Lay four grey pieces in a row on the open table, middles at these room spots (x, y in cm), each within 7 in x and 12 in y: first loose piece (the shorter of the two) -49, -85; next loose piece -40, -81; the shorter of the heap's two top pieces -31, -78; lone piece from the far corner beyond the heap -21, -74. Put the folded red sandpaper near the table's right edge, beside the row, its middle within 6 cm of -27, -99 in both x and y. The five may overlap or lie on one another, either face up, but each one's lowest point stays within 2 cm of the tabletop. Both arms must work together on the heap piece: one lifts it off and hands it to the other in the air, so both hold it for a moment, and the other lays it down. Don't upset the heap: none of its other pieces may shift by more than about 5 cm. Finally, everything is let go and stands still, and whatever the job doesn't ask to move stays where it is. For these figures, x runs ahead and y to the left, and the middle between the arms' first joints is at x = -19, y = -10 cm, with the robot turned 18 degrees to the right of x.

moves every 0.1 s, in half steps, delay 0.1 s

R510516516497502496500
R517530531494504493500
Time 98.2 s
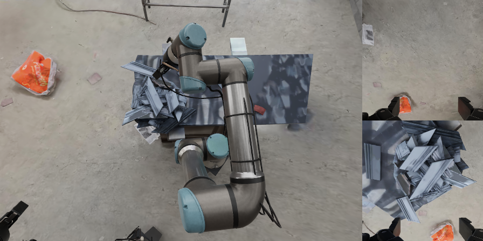C568 R479678382463589528436497423087 L365672239461586533437501422087

R534560562487508486500
R547586588481510479500
R560612612476514474500
R570628626474516473500
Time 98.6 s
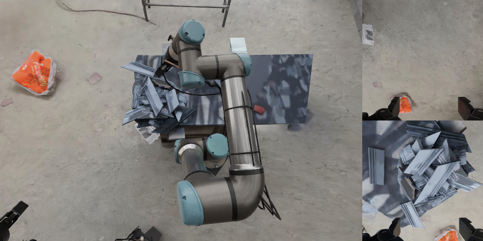C568 R484686390469592523434497425087 L365672239461586533437501422087

R573640634473516471500
R576646637473516471500
R576652637473516471500
R576654637473516471500
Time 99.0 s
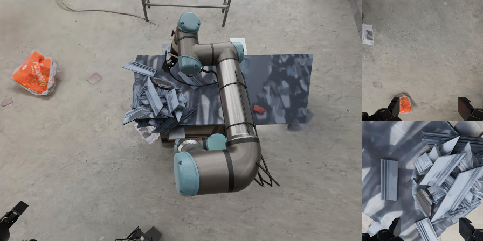C568 R492702406482597514428497430087 L365672239461586533437501422087

R573658634476516472500
R573662632476514472500
R566660619481512477500
R559656606484510481500
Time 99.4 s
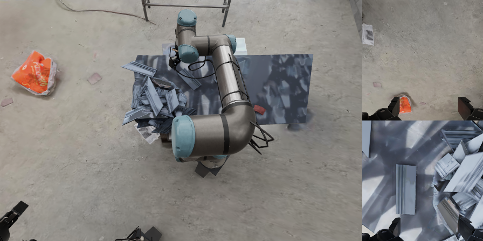C568 R501721422494600504424499435087 L365672239461586533437501422087

R544634581489506486500
R530612557494504491500
R520576535497502495500
R510550518
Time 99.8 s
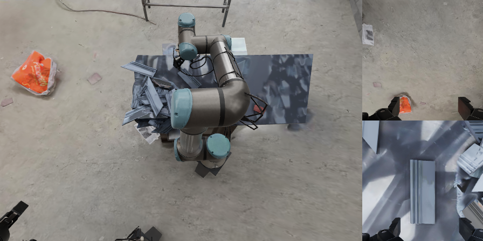C568 R506737432500600500422500437087 L365672239461586533437501422087

R506528509
R503514504
R502506502
hold
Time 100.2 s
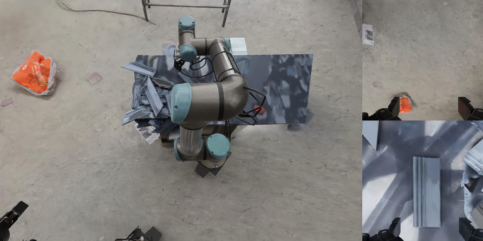C568 R507740433500600500422500437087 L365672239461586533437501422087

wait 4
R508514488
R518528478
R527560466
R536584456
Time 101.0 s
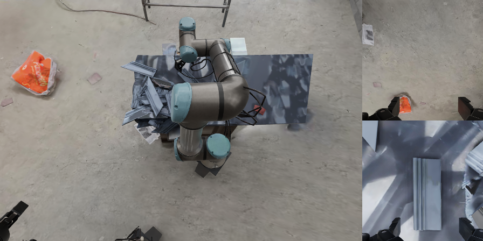C568 R508742431501600500422500437087 L365672239461586533437501422087

R532596458
R526602466
R517584476
R509570486
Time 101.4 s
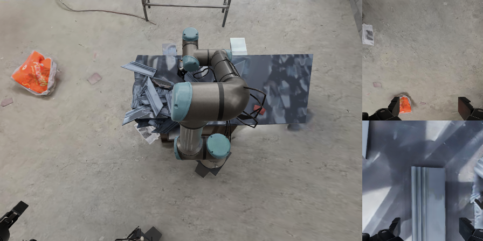C568 R512754426501600500422500437087 L365672239461586533437501422087

R505546493
R501528496
R502514498
R500508500
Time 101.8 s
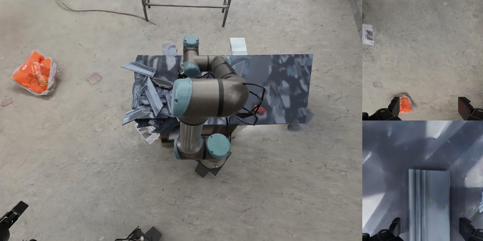C568 R512759426501600500422500437087 L365672239461586533437501422087

R500504500500500500460
R500502500500500500460
R500500500500500500460
hold
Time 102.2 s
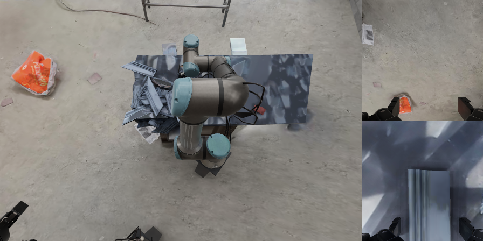C568 R512760425501600500422500437071 L365672239461586533437501422087

R500482500500500500460
R500466500500500500460
R500452500500500500460
R500444502500500502460
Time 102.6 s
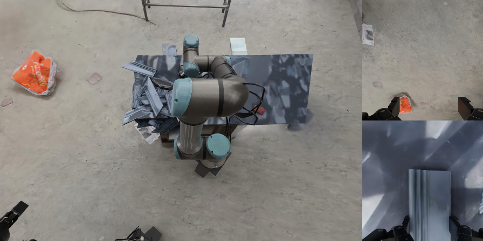C568 R512758425501600500422500437061 L365672239461586533437501422087

R500456502
R500468502
R500480500
R500488500
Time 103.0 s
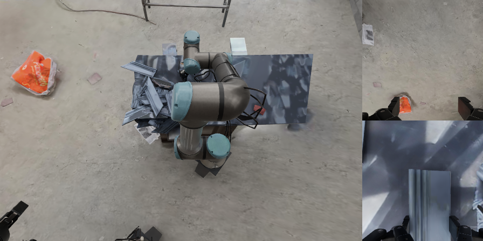C568 R513754425500600500422500437061 L365672239461586533437501422087

R498492500
R498494502
R498496502
hold
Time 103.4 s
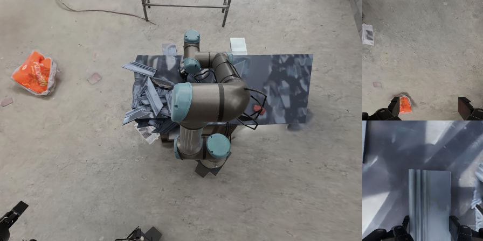C568 R513753425500600500422500437061 L365672239461586533437501422087

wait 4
R515488495
R533474491
R576464482500504498490
R614458476500510498490
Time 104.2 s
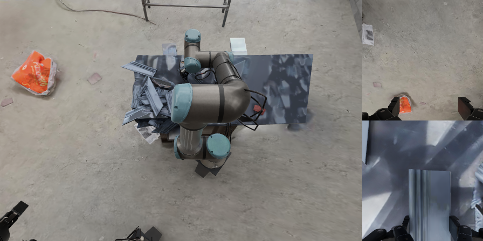C568 R515750425500600500422500437061 L365672239461586533437501422087

R650462466500518498490
R678466460500524500490
R693474457500530500490
R703480453500532500490
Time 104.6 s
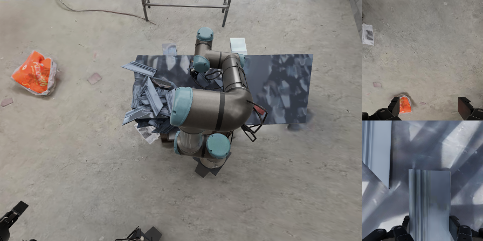C568 R530746422500600500418500442061 L365672239461586533437501422087

R707486452500536500490
R709490452500536500490
R710494450498538500490
R710498450498538500490
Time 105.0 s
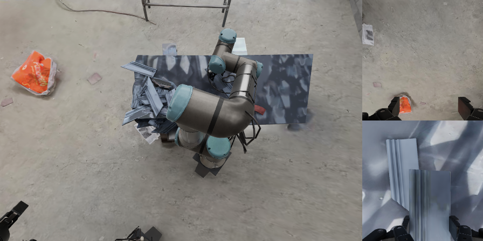C568 R558744417500600500410500456061 L365672239461586533437501422087

R710504450498538500490
R710506450500538500490
R712512451500538500490
R713516453500538500490
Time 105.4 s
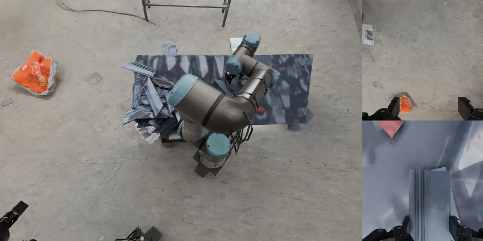C568 R583744411500600500404500471061 L365672239461586533437501422087

R713522453500538500490
R711528453500538500490
R707540452500536500490
R701552454500532500490
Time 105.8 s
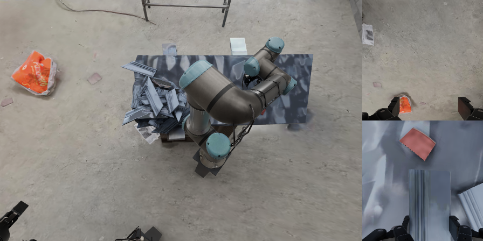C568 R608747406500600500401500487061 L365672239461586533437501422087

R669564460500524500490
R640574466500518500490
R595570478500510500490
R558562486500506500490
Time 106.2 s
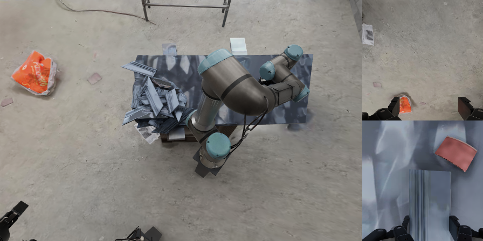C568 R626753402500600500400500496061 L365672239461586533437501422087

R533544491
R515530495
R507518496500502500521
R504510497500500500521
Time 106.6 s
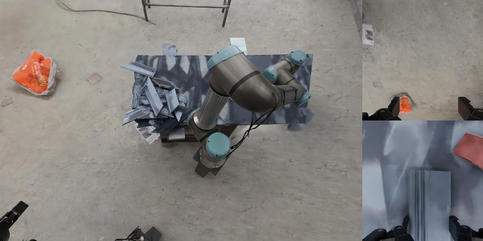C568 R632759401500600500400500498061 L365672239461586533437501422087

R502506498500500500521
R500504498500500500521
R500504498500500500515
hold
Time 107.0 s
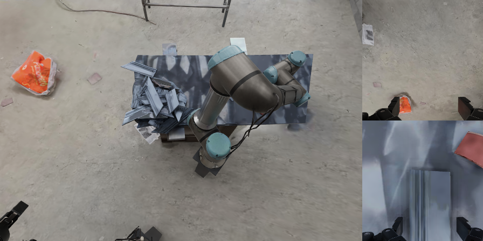C568 R632760400500600500400500498081 L365672239461586533437501422087

hold
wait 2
R498478498
R497456495
R480426474500486500500
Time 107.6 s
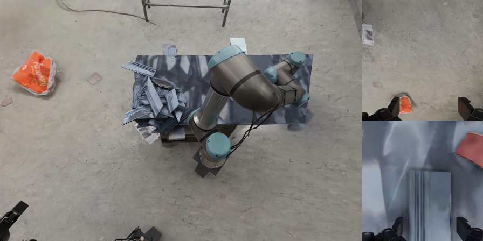C568 R632760400500600500400500498081 L365672239461586533437501422087

R468400454500472500500
R445400426500446500489
R429410405500424500489
R418432391500406500489
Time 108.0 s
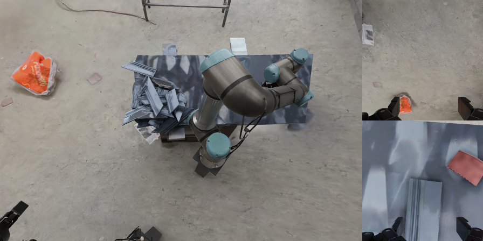C568 R629750395500600500401500487081 L365672239461586533437501422087

R412452386500394500490
R412472386500388500500
R413484388500386500500
R426494401500400500500
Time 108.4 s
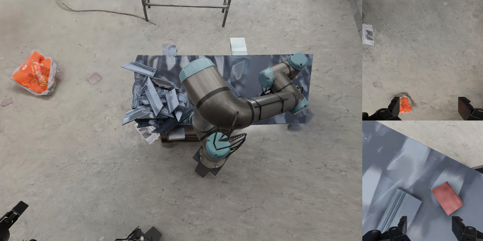C568 R617742380500600500418500443070 L365672239461586533437501422087

R438500417500416500500
R457502444500442500500
R472502465500464500500
R484502481500480500500
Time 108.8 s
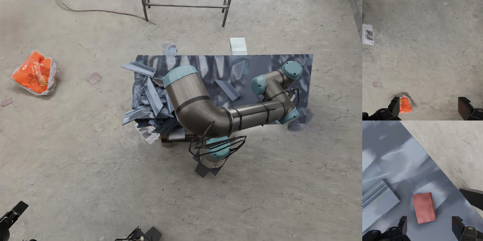C568 R611742371500600500441500419070 L365672239461586533437501422087

R492500491500490500500
R495500497
hold
hold
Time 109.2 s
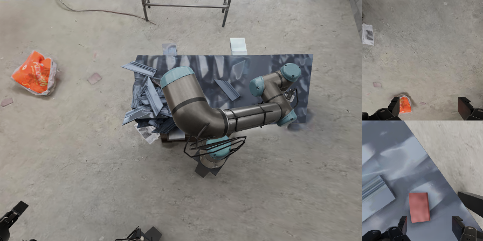C568 R610743370500600500444500417070 L365672239461586533437501422087

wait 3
R512520508500492500500
R522542516500482500500
R526574519500480500500
R527598521500480500500
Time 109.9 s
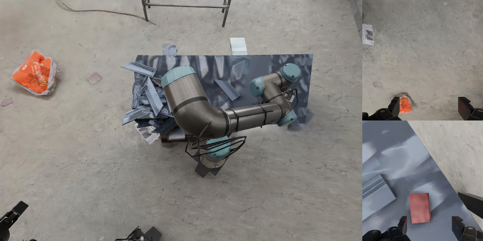C568 R610745370500600500447500415070 L365672239461586533437501422087

R519594514500486500500
R512582510500490500500
R505556505
R503536504
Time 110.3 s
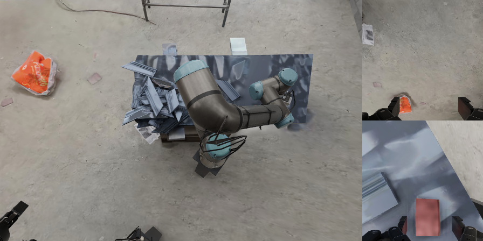C568 R613755372500600500453500412070 L365672239461586533437501422087

R500520502
R500512502
R500506502500500500460
R500502502500500500460
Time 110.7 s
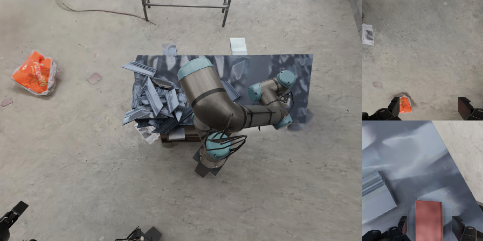C568 R613758372500600500453500412070 L365672239461586533437501422087

R500500500500500500460
hold
R500498500500500500466
R500498500500500500482
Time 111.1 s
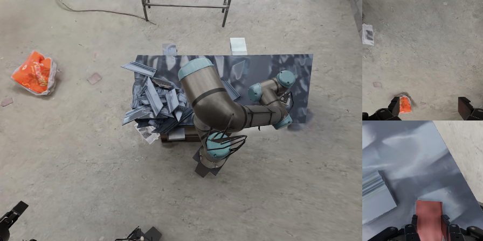C568 R613759373500600500454500411035 L365672239461586533437501422087

R500482500500500500485
R500466500500500500485
R502454500500500500485
R502448500
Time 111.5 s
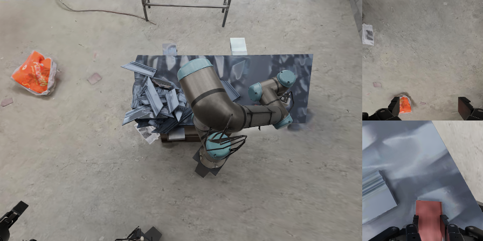C568 R613757372500600500454500411035 L365672239461586533437501422087

R502458500
R502470500
R502482500
R502490500
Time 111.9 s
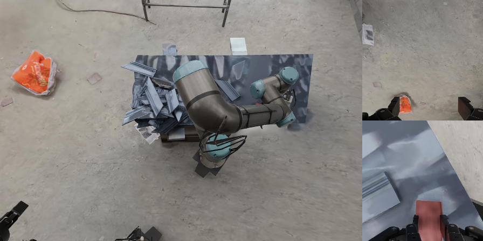C568 R613752373500600500454500411035 L365672239461586533437501422087

R500494500
hold
hold
hold
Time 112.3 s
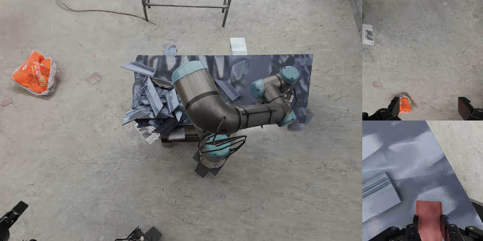C568 R613751373500600500454500411035 L365672239461586533437501422087

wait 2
R497486515
R494470528
R482458571
R472450608
R462454647
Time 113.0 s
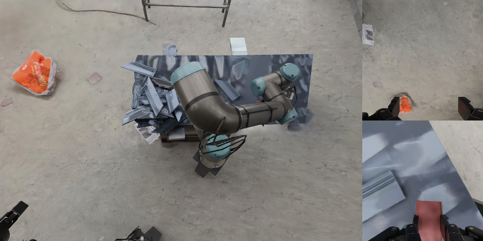C568 R613748376500600500453500412035 L365672239461586533437501422087

R453462675
R447472693
R444480702
R441492707
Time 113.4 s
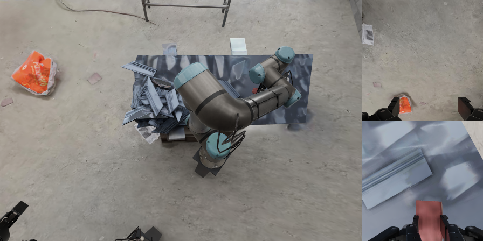C568 R607743398500600500453500411035 L365672239461586533437501422087

R442500709
R440512711
R442522710
R443540704
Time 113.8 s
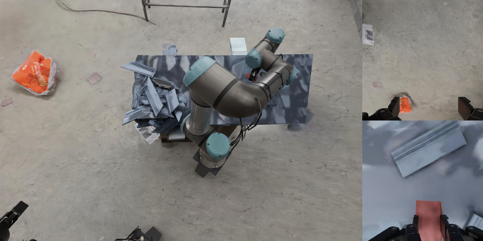C568 R601743423500600500453500411035 L365672239461586533437501422087

R446554697
R453570663
R462582631
R473578587
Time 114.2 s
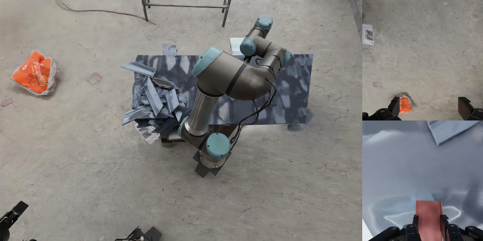C568 R595749445500600500453500411035 L365672239461586533437501422087

R483568555
R490548529
R495532515
R497518507500500500527
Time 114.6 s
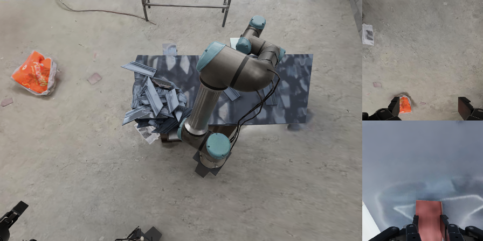C568 R593756452500600500453500411035 L365672239461586533437501422087

R498510502500500500527
R498506500500500500527
R498504500500500500527
R498504500500500500516
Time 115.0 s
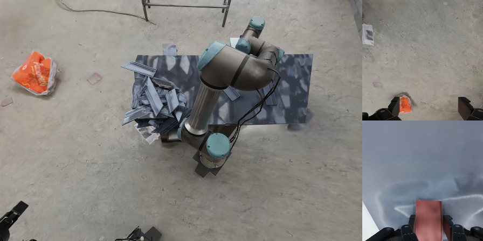C568 R593758452500600500453500412061 L365672239461586533437501422087

hold
hold
hold
hold
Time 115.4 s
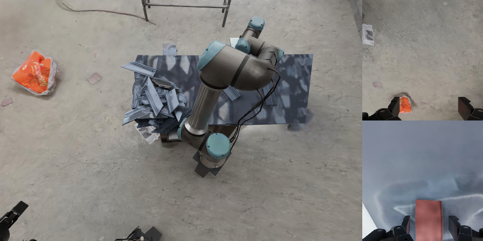C568 R593758452500600500453500412062 L365672239461586533437501422087

R497478496
R494456493
R476426472500506500500
R459400451500512500500
R432398418500526500526
R407406391500538500526
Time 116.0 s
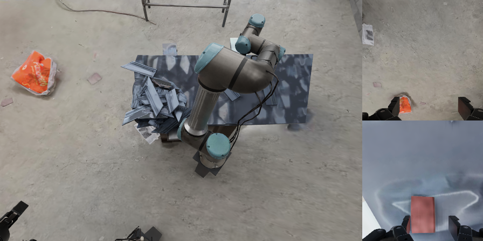C568 R590749448500600500451500413062 L365672239461586533437501422087

R389428370500548500526
R378446356500556500525
R380466358500558500510
R383480363500558500500
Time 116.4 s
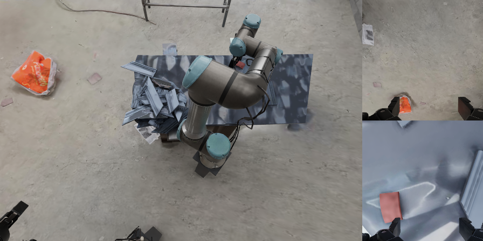C568 R576741433500600500434500425087 L365672239461586533437501422087

R404490385500550500500
R423498408500540500500
R448500437500528500500
R469500461500516500500
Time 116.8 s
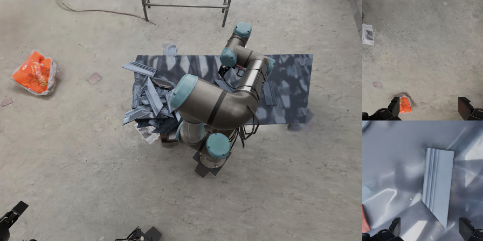C568 R566740421500600500421500438087 L365672239461586533437501422087

R483500479500508500500
R492498489
R497498495
R497498496
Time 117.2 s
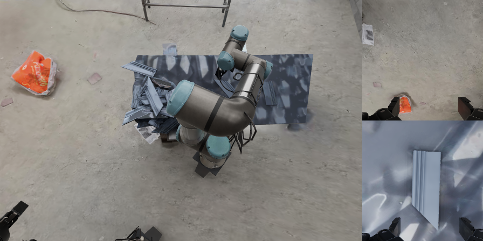C568 R563740418500600500418500442087 L365672239461586533437501422087

hold
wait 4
R514514487500502500500
R525526472
R543558450500506500500
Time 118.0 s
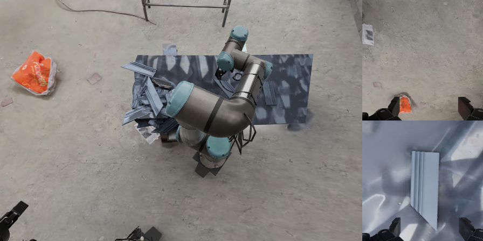C568 R563740416500600500418500443087 L365672239461586533437501422087

R556584435500508500500
R552600438500506500500
R544610446
R529594463
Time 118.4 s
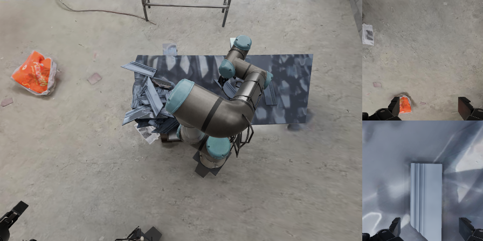C568 R569750409500600500417500445087 L365672239461586533437501422087

R517578476
R510552488
R507532494
R504518497
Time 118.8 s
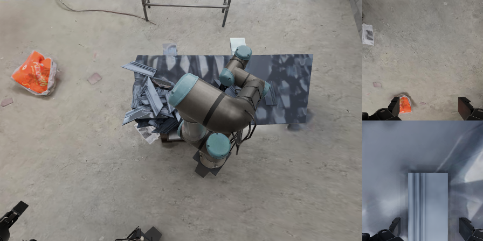C568 R571758407500600500417500445087 L365672239461586533437501422087

R504510499
R502504500500502500460
R502502500500502500460
R502500500500502500460
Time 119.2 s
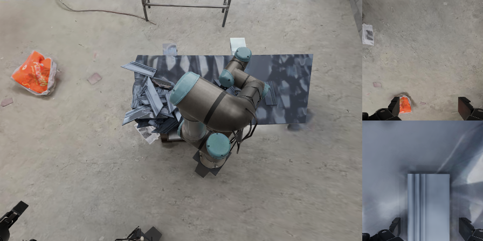C568 R571760406500600500416500445087 L365672239461586533437501422087

hold
R500484500500500500460
R500466500500500500460
R500454500500500500460
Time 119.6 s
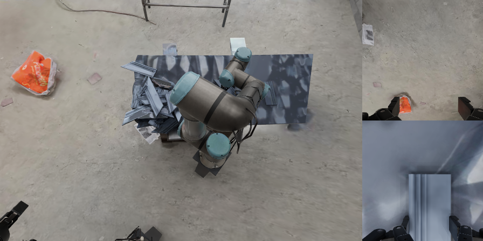C568 R571760406500600500416500446062 L365672239461586533437501422087

R500444502500500498460
R500456502
R500468500
R498480500
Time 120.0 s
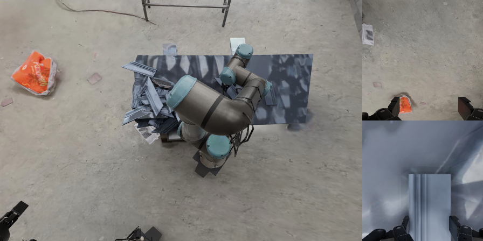C568 R572754406500600500416500446062 L365672239461586533437501422087

R498488500
R498494500
R498496502
hold
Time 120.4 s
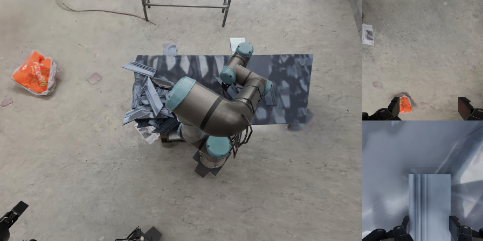C568 R571753406500600500416500446062 L365672239461586533437501422087

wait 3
R511484496500502500490 L514506519500502500500
R523468491500504502490 L528512537498506500500
R563456479500522500490 L555526574496510501500
R597450467500538500490 L578536606494514501500
R636464455500560500490 L598546635492518502500
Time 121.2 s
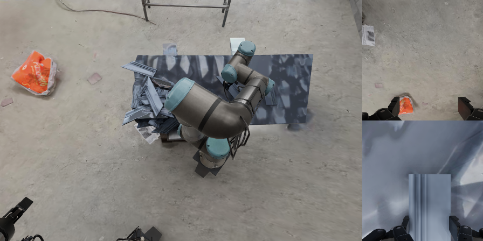C568 R576749405500600500414500450062 L370674245461586533435500424087

R662478445500576500490 L614552654492522502500
R670512442500582500490 L623556664492524502500
R670540442500582500490 L628558671492524502500
R637566453500564500490 L631560675492524502495
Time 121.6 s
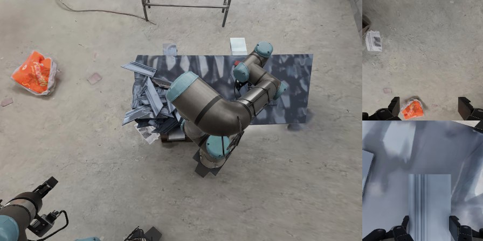C568 R592747400500600500403500474062 L381679261464587534430498429087

R605582464500546500490 L631560675490524502495
R566578474500528500490 L633560676490526502494
R537570484500516500490 L633560676490526502490
R518550490500508500490 L634558678492526502500
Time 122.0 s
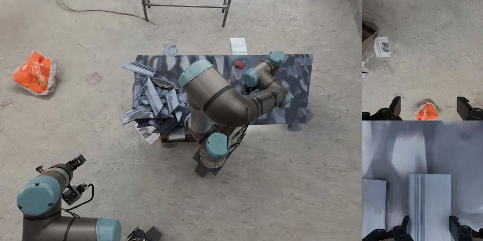C568 R606756395500600500400500496062 L398687285467588534422495438082

R509532494 L634558678492524502500
R503518495500502502520 L634558678492524502500
R502510498500502502520 L632558679492524502500
R502506498500500502520 L632560679492524502500
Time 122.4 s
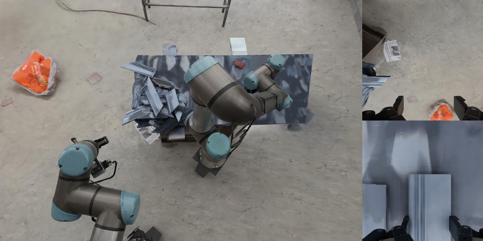C568 R607759395500600500400500498062 L412693304470589534417492445077

R500504498500500500520 L632560679492526502500
R500504498500500500514 L634560678492526502500
L634560678492526502500
L628558669492524502500
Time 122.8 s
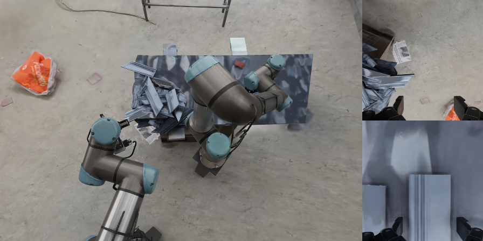C568 R607759395500600500400500498081 L428700325472590534411490455077

L620556661492522502500
L599546630494518501500
L579538604494516501500
L553526568496510501500
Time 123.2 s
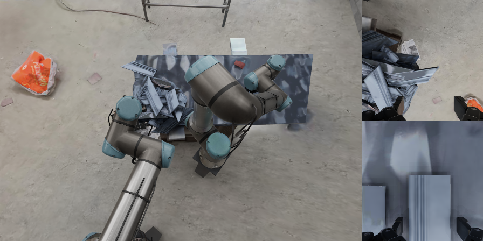C568 R607760394500600500400500498081 L443707346475591533407488464077

L533516542498506500500
L519508523
L509504512
L506502507
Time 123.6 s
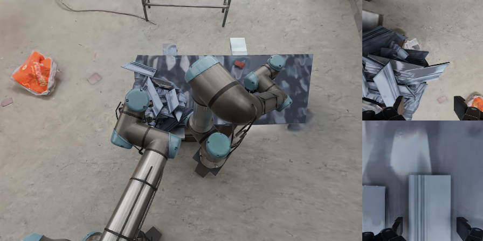C568 R607760394500600500400500498081 L447709351476591533407487466077

L503500504
hold
hold
hold
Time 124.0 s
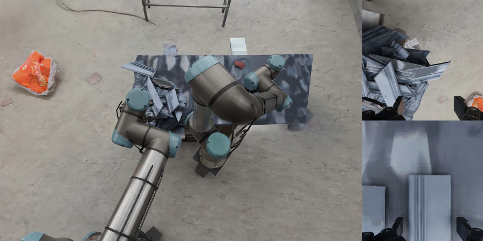C568 R607760394500600500400500498081 L447709351476591533407487467077

R504476499
R506456499
R522426489487514507500 L517510511500502500500
R539404480475528516500 L534518524498504500500
R555402470456548524506 L567538545498506500500
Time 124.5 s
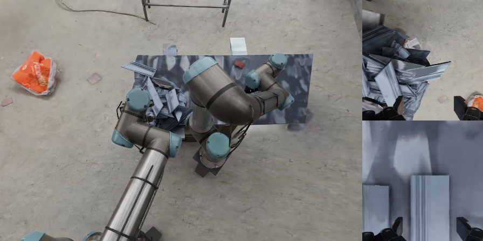C568 R609754394499600497400499501081 L448709352476591533406487467077

R564408462443562532506 L596552566496508501500
R567424459434574536506 L622568583496510501500
R569438459429578540506 L639578595496512501500
R567450459425582540500 L650584601496514501500
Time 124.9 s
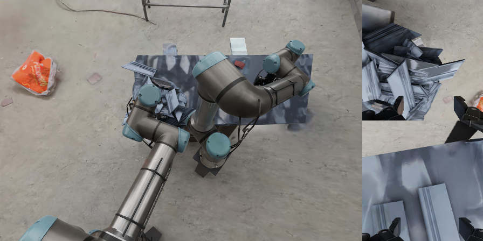C568 R616743390482596477405489529087 L460716360477592533405487471077

R567458461425582540500 L657588606496514501500
R565466462423582541500 L652584601494514501500
R566470464423584543500 L645582596494514501500
R560476467427580540500 L619568579496510501500
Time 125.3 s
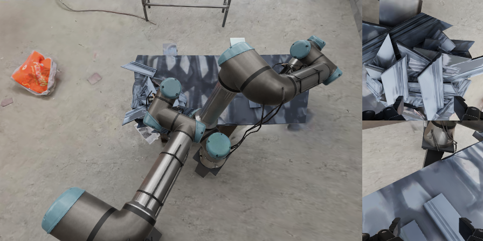C568 R624738385455580460423488563087 L478726373479592533404486477077

R557480470431576539500 L595556564496508501500
R543488479449556529500 L564538542
R528492486465536520500 L538524525
R516498490480520510500 L519514512
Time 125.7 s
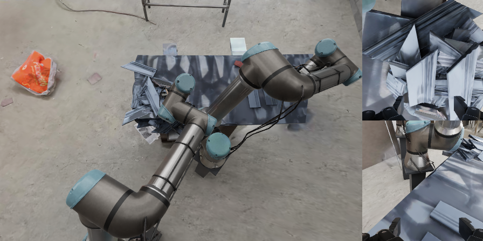C568 R630736382434562458444497583087 L488731379479592532403485480077

R507500496491510506500 L509508506
R504502497496504503500 L505504503
hold
hold
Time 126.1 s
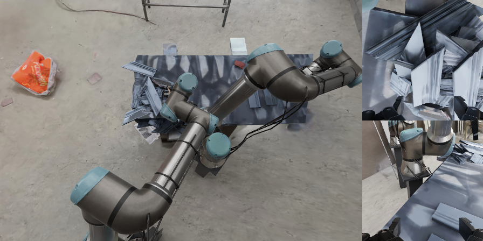C568 R631736382430557458449500586087 L490733381479593532403485481077

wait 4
L495518497500498498500
L491536496497498496500
L487564495
L481588496497496496500
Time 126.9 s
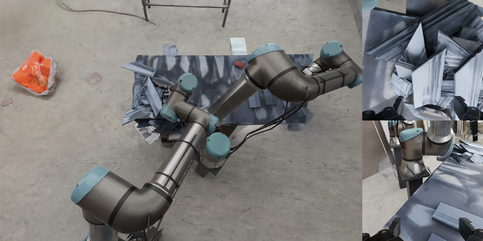C568 R632736382429557458449500586087 L490735380480593531403486480077

L483588495
L485580497
L487562499
L491548498
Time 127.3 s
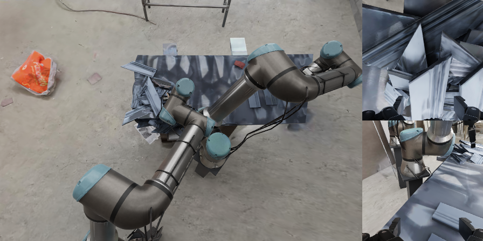C568 R632736382429557458449500586087 L488745380481593530403487479077

L491536498
L494530499
L496522499
L496514499
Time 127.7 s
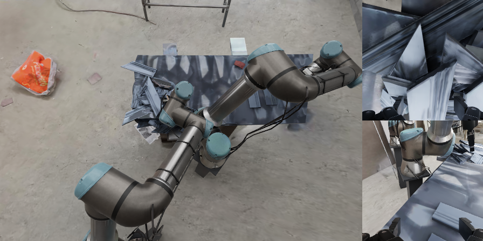C568 R632736382429557458449500586087 L488749380481593530403487479077

L496510499
L496506499
L498504500500500500460
L498502500500500500460
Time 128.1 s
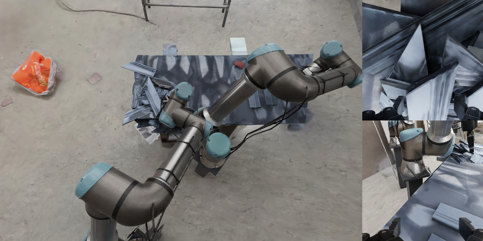C568 R631736382429557458449500586087 L487750380481593530403487479077

L498502500500500500460
hold
L498486498500500500460
L496472499498500500460
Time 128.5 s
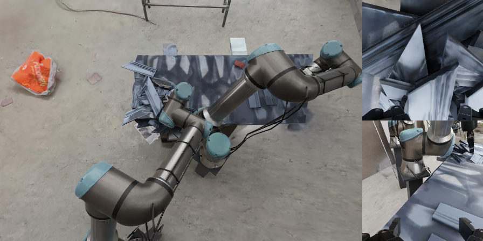C568 R632736382429557458449500586087 L487750380481593530403487479063

L493456497498500500460
L494442499500500500460
L496436501
L496438501
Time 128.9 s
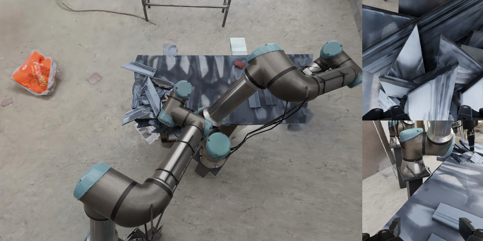C568 R632736382429557458449500586087 L486746379480594529403486479063

L496452501
L498466500
L498478500
L500484500
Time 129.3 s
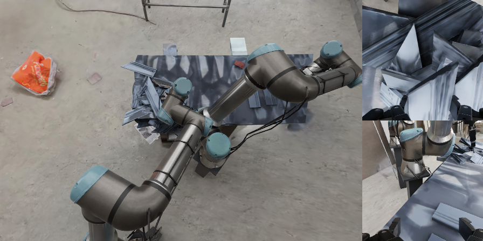C568 R632736382429557458449500586087 L486742379480594529403486479063

L500490502
L500494502
hold
hold
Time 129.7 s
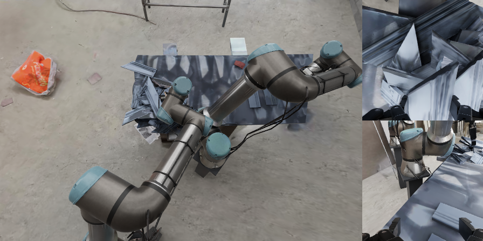C568 R632736382429557458449500586087 L486740379481593530403487479063

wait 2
R479494506498502502500 L502480502
R460490515 L502458502
R416480528495504507500 L508426511493488487490
R381470537496504509500 L516400517488474474490
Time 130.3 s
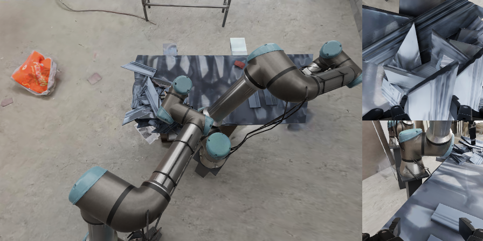C568 R630736382429557458449500586087 L486738380481593530403487479063

R346464547494506511500 L521398524482454455490
R323460552493506514500 L526406527475440442490
R307458553493508514500 L529428529471428430490
R298458551491508516500 L529440529468422425490
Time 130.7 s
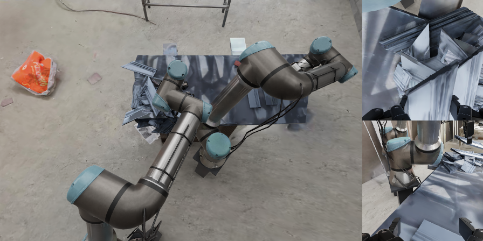C568 R613732388426552459451499587087 L488726383492597522407500464063

R291460548491508516500 L529452529467418421490
R289462547491508516500 L529460531465416420490
R288464541491508516500 L529466531464416418490
R287468539491508516500 L529472531464414418490
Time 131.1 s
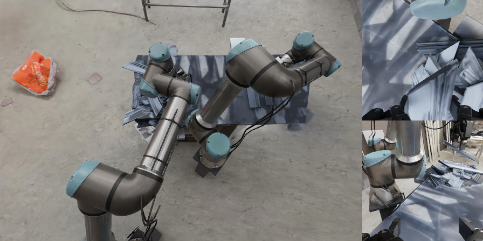C568 R589727394421546460454499589087 L492720386518598511428521434063

R287470535491508516500 L527476531464414418490
R286472531493508516500 L527478533464416418490
R285474527493508516500 L525480533464416418490
R284476523493508516500 L525484532464416418490
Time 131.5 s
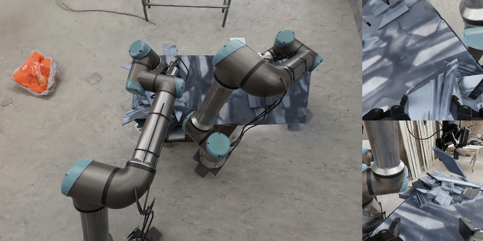C568 R560723399416538461458499591087 L496716391551586511470529409063

R283480519491508516500 L525486532464416416490
R282482515491508516500 L523488530464416416490
R294486511493508514500 L522490528466418417490
R306488508493506514500 L520492526466418417490
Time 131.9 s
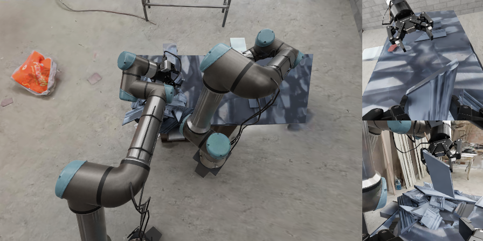C568 R534721402413531463461500592087 L499713395572566523514519403063

R342490505494506511500 L516496517473440438490
R374494502496504509500 L510500510481460457490
R416496501497502505500 L507504503488478474490
R449498501 L504506499493490487490
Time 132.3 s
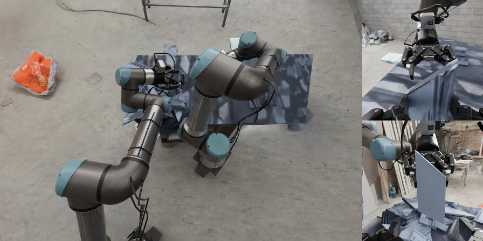C568 R517720402411527464463500593087 L500712398579551535539504408063

R473498499 L502506500496496493490
R487498499 L502506498
R494498499 L500506498
L500504500
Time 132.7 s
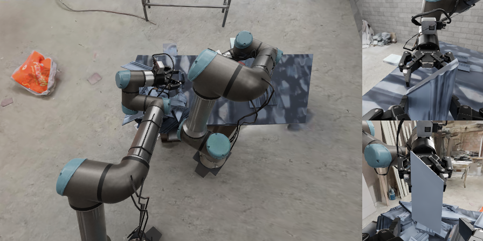C568 R513720403410526464463500593087 L501713398580548537542500409063

hold
hold
hold
hold
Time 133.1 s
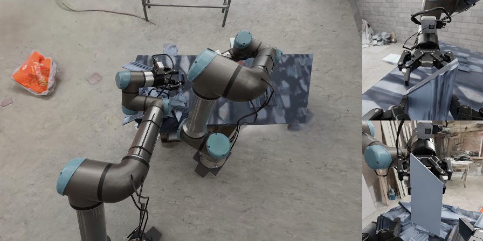C568 R512720402410526464463500593087 L501713398580548536542499409063

hold
hold
hold
hold
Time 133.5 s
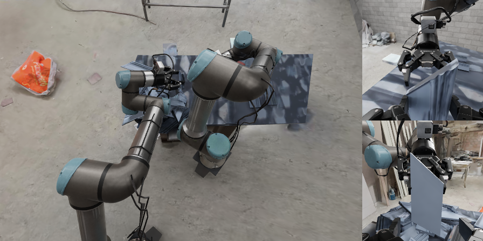C568 R512720402410526464463500593087 L500713398580548536541500409063

hold
R479508490498502500500
R461516480496502499500
R434526469
R414530461
R419528464
R430524470
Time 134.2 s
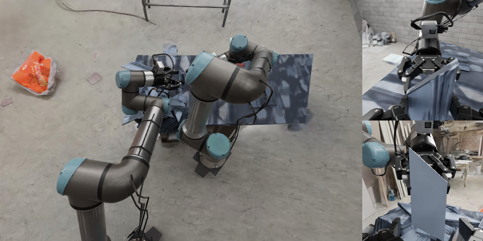C568 R506722399410526464464502593087 L500713398580548536541500409063

R450516478
R468510486
R482504492
R489502496
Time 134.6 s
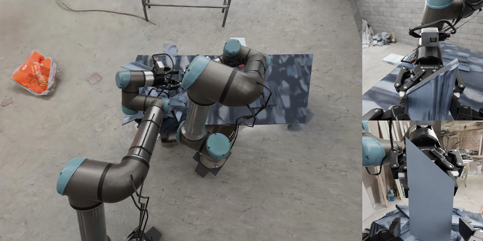C568 R500725397410526464464502593087 L500713398580548536541500409063

R493500497500500498460
R496500499500500498460
R498500498500500498460
hold
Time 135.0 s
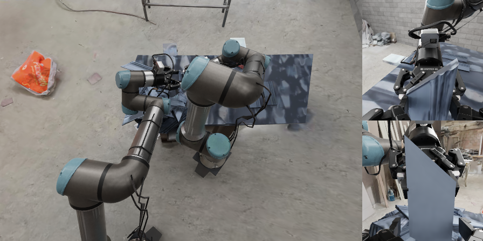C568 R499725396410526464464503593071 L500713398580548536541500409063

R502500500500500500460
R502500498500498500460
R502500498500498500460
R502500498500498500460
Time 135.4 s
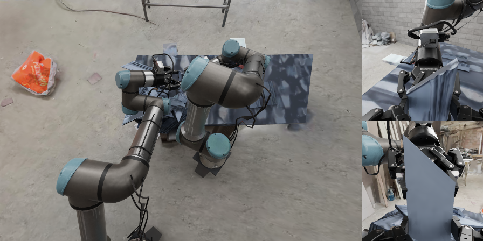C568 R498725396410527465464502593064 L500713398580548536541500409063

L500500500500500502518
L500500500500500502518
L479490490500500502518
L461480480500500500518
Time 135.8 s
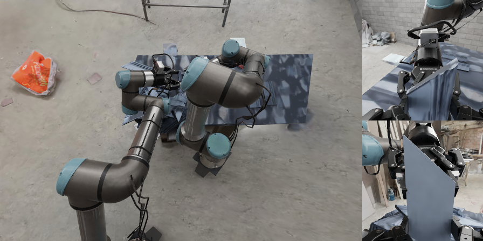C568 R498725396411527464464502593064 L500713398580549536541500409063

R524494509 L421468453500500500518
R546488517 L387460432500500500505
R594486527507496496490 L358458407500500500506
R632484535514490491490 L340456391500500500506
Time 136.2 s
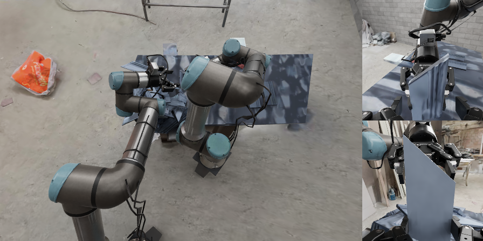C568 R502724397411527464463502593063 L491709392580549536541500409081

R668492538534476478490 L329462379500500500506
R690500538552464466490 L323466370500500500506
R695510532568452455490 L330472370
R694518530581444446490 L338476373
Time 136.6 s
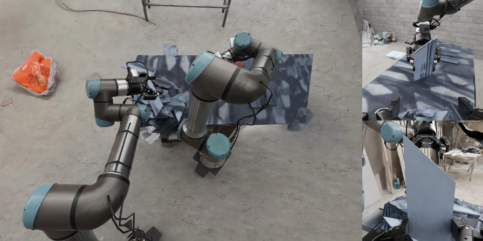C568 R521723401418541460453492588064 L470704377580549536541500409087

R683524527588440443490 L367482393
R675528524592438440490 L394488412
R666534522592438440490 L428492442
R659538519592436440490 L456496464
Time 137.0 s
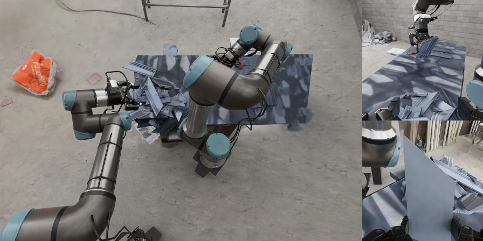C568 R543727404442573464429477567064 L454702365580549536541500409087

R653544517591436438490 L475498481
R648550516591436438490 L488500492
R646560514593436437490 L495500497
R644568515593436437490
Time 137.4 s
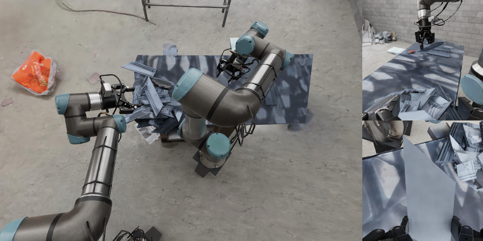C568 R559732406467593482411476540064 L452702363580549536541500409087

R639590511588440441490
R635610510582444444490
R606618506560458457490
R580620502541472471490
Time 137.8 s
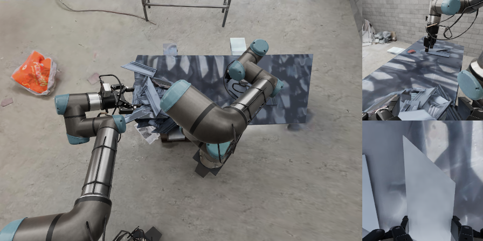C568 R578745408493598517400492506064 L451702362580549536541500409087

R549598500523484483490
R528580498512492491490
R514552499505496495490
R506532499
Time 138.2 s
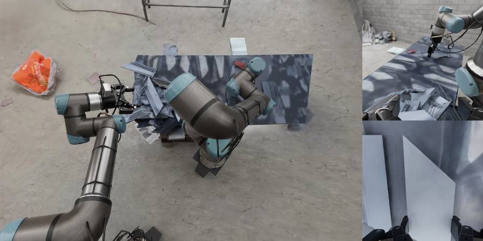C568 R583755408499597526400499499064 L451702363580549536541500409087

R502518500502498500518
R502508500500500500518
R502504500500500500518
R500502500500500500518
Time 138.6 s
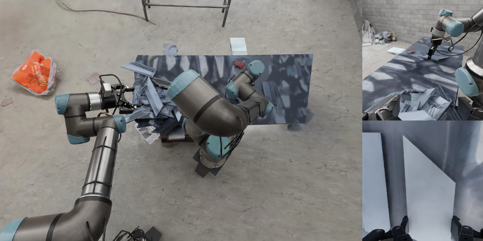C568 R584758408500596526400500498068 L452702363580549536541500409087

R500502500500500500514
hold
hold
hold
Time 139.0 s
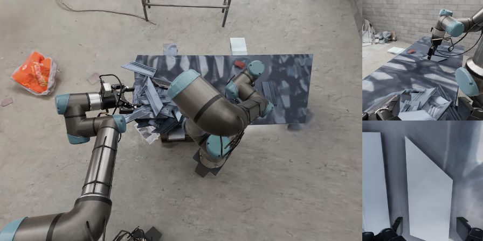C568 R584758408500596526400500498082 L452702363580549536541500409087

hold
R492476502
R486454503
R448426513500496500500
R411404525500494498500
R367404536498486498500
R333408543495478497500
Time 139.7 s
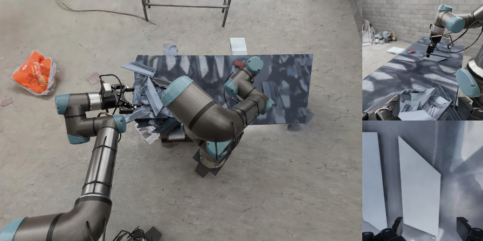C568 R577750410499597526400500497082 L452702363580549536541500409087

R308422551495472495506
R294434552493466495506
R284446554492462493506
R281456554492460493505
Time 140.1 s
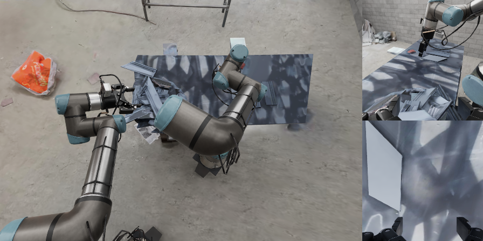C568 R554741416498597524401502485087 L452702363580549536541500409087

R279466555491456494500
R277472555491456494500
R275478556491454494500
R275482556491454494500
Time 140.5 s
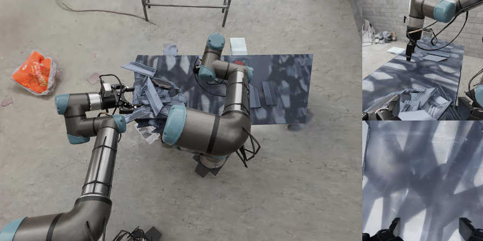C568 R528737423496598519406503467087 L451702363580549536541500409087

R275486556491452494500
R275488556491452494500
R273490556490450492500
R273494556490450492500
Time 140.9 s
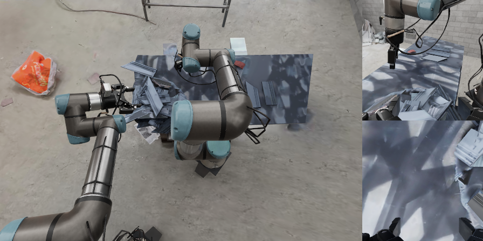C568 R501735430496599514414504449087 L451702363580549536541500409087

R273496556490450492500
R273498556488450492500
R273500556488450492500
R275502556488448492500
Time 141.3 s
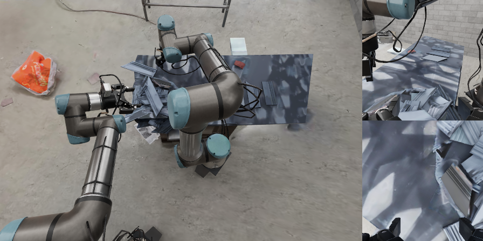C568 R477735437496599510425504434087 L452702363580549536541500409087

R275504556488448492500
R275506556491448494500
R286508551491450494500
R296510549491452494500
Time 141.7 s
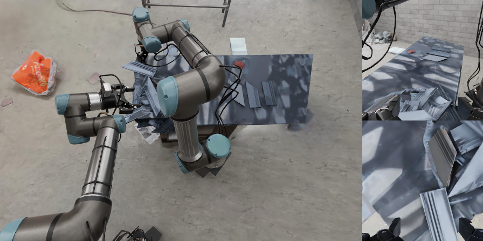C568 R451735444498600504441502419087 L452702363580549536541500409087

R334508539492462493500
R367508530493468495500
R412506519495480497500
R447502509498488498500
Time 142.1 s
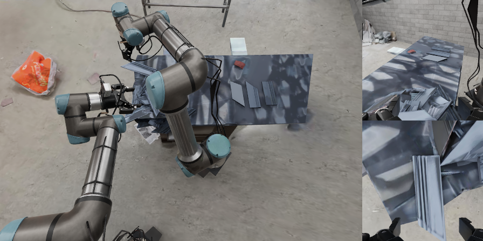C568 R428736450500600500457500410087 L452702363580549536541500409087

R470502504498494498500
R484500501
R492500500
R496500499
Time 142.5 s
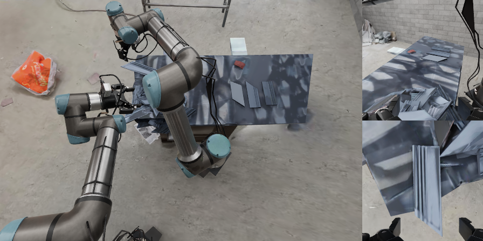C568 R425736450500600500459500409087 L452702363580549536541500409087

hold
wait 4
R517516492500498500500
R534532485
R558568475502496502500
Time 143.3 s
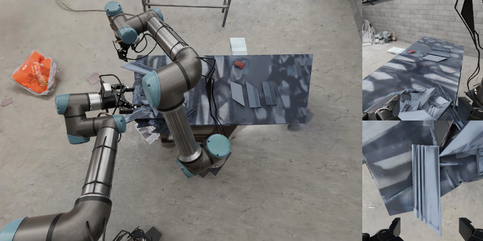C568 R425738449501600499460499409087 L452702363580549536541500409087

R579598467
R575614468
R568622471500496500500
R547604480
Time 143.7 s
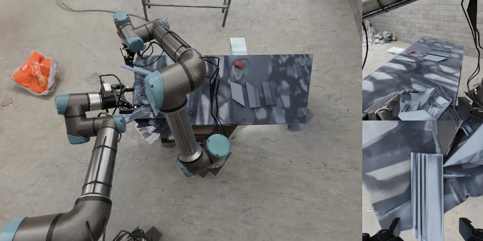C568 R432747446500600500461500408087 L452702363580549536541500409087

R530584488
R517556494
R509536496
R506520499
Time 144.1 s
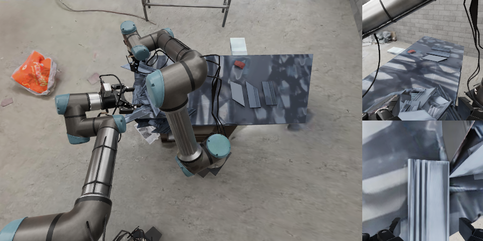C568 R437758444500600500462500408087 L452702363580549536541500409087

R504510499
R502506502500502500460
R502504502500502500460
R502502502500502500460
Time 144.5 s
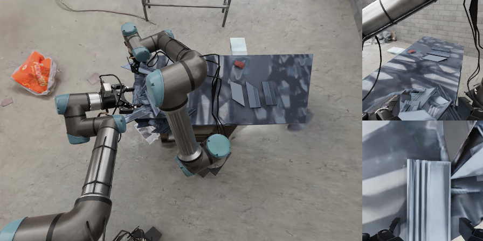C568 R437760444500600499462500408087 L452702363580549536541500409087

hold
R500484500500500500460
R500466500500500500460
R500454500500500500460
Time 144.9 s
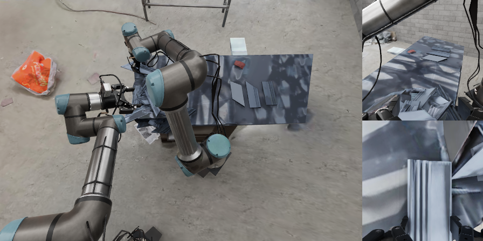C568 R437760444501600499461500408064 L452702363580549536541500409087

R498442500502500502460
R498452500
R498464500
R498476500
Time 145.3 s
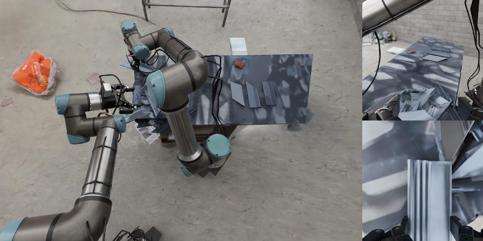C568 R437755444500600500461500408064 L452702363580549536541500409087

R498484500
R498490500
R498492500
R498494500
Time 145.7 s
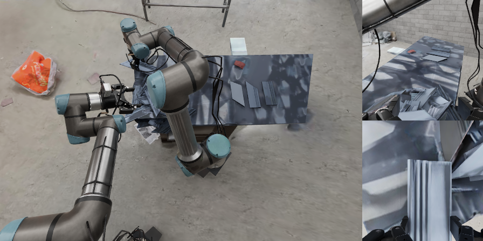C568 R437753444500600500461500408064 L452702363580549536541500409087

R498496500
hold
hold
hold
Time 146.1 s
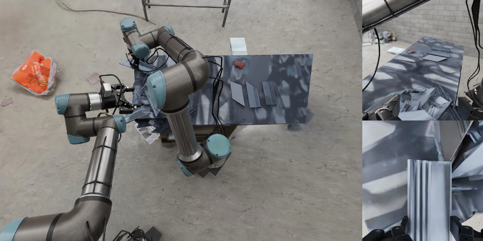C568 R437752444500600500461500408064 L452702363580549536541500409087

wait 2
R509480496
R517458492
R553434479498506500490
R589416465500512500490
R628416446498524500490
R658422434500534498490
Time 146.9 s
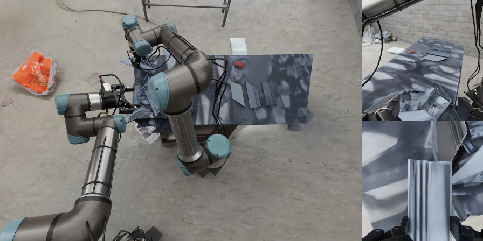C568 R444744442500600500459500409064 L452702363580549536541500409087

R680436425500544498490
R691448419500552498490
R699462415500556500490
R702472412500560500490
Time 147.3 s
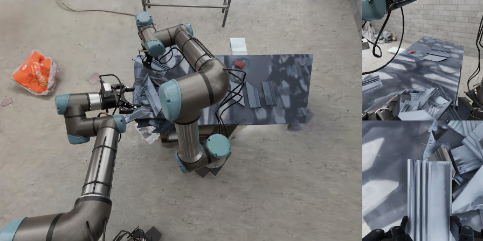C568 R465736433500600500443500418064 L452702363580549536541500409087

R704482412500562500490
R704488412500564500490
R704496412500566500490
R704504412500566500490
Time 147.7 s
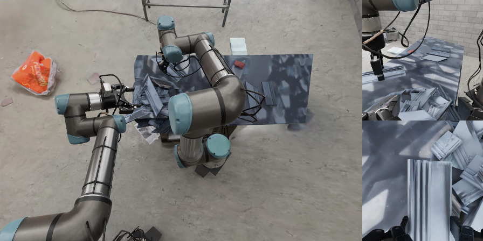C568 R490733423500600500424500436064 L452702363580549536541500409087

R704512412500566500490
R704520412500566500490
R702528410498566500490
R702536410498566500490
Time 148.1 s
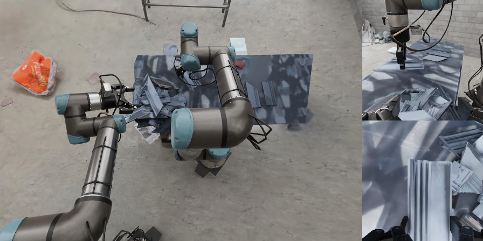C568 R515734413500600500409500459064 L452702363580549536541500409087

R698550413500562500490
R694562414500560500490
R684582420500552500490
R672600425500546500490
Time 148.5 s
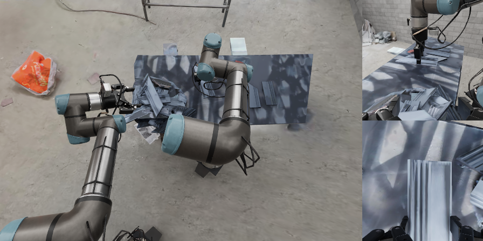C568 R536739404500600500402500481064 L452702363580549536541500409087

R634610439500534500490
R600614452500522500490
R563598468500512500490
R537580480500506500490
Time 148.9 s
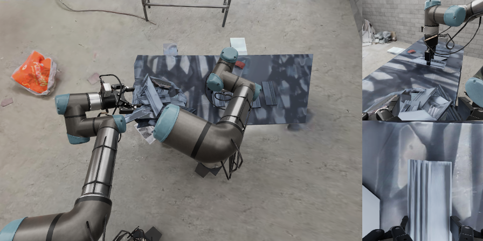C568 R553751396500600500400500496064 L452702363580549536541500409087

R520554490
R509534494
R505518497500502500518
R502510498500502500518
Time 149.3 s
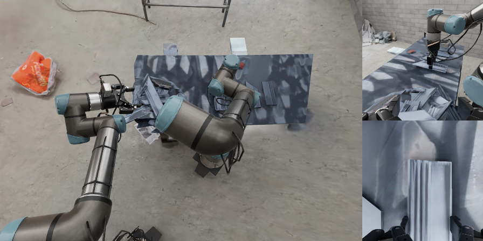C568 R557759395500600500400500498064 L452702363580549536541500409087

R502506498500500500518
R500504498498500500518
R500502498498500500513
hold
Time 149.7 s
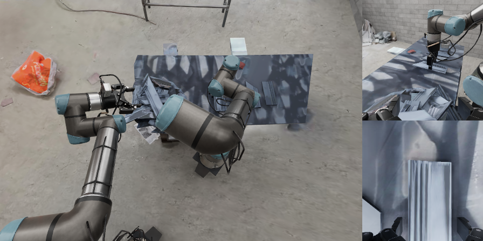C568 R557760394500600500400500498082 L452702363580549536541500409087

hold
hold
hold
R503476504
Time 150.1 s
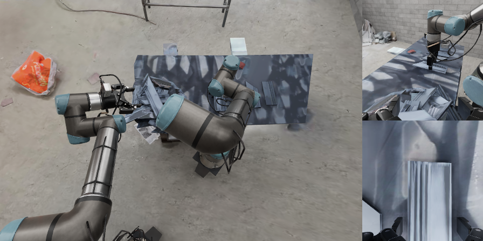C568 R557760394500600499400500498082 L452702363580549536541500409087

R503454505
R516412517
R527376529
R545350550502500500505
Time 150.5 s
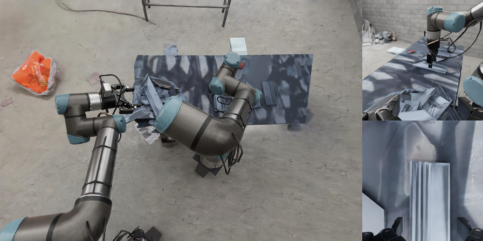C568 R558753396500600499400500498082 L452702363580549536541500409087

R561334565502500500505
R574330580502500500505
R585330591500500500505
R593336601
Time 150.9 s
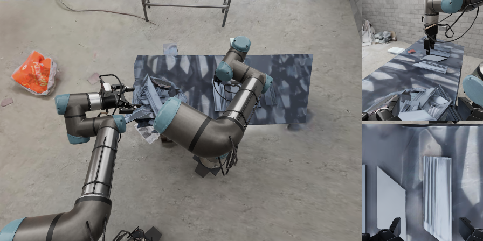C568 R564736402500600500400500498087 L452702363580549536541500409087

R598342608
R600356608
R598368606
R584394589
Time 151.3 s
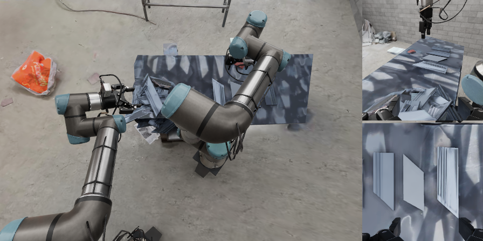C568 R575717415500600499400500498087 L452702363580549536541500409087

R568418571
R547446547
R529468529
R515484515
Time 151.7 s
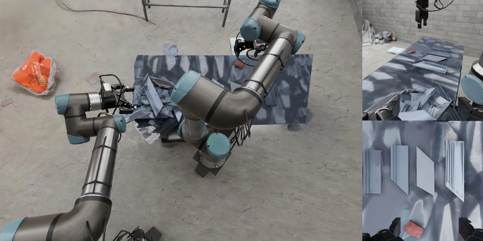C568 R584705425500600499400500498087 L452702363580549536541500409087

R508492509
R505496503
hold
hold
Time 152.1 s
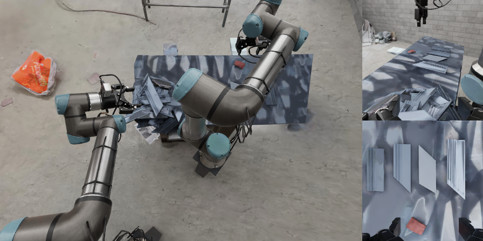C568 R585704426500600499400500498087 L452702363580549536541500409087

hold
hold
hold
hold
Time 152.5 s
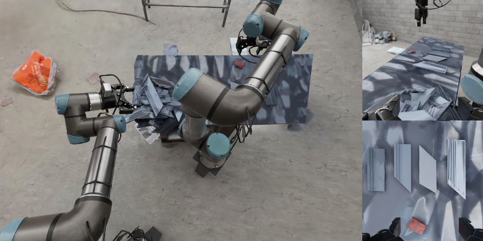C568 R586704426500600499400500498087 L452702363580549536541500409087

hold
hold
hold
hold
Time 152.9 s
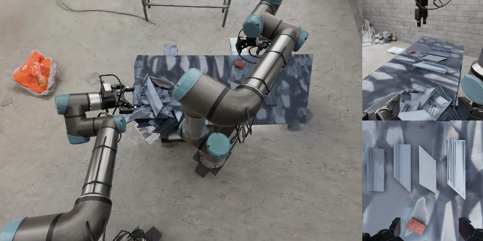C568 R586704426500600499400500498087 L452702363580549536541500409087

hold
hold
hold
hold
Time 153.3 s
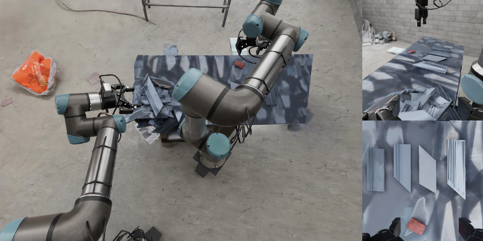C568 R586704426500600499400500498087 L452702363580549536541500409087

done
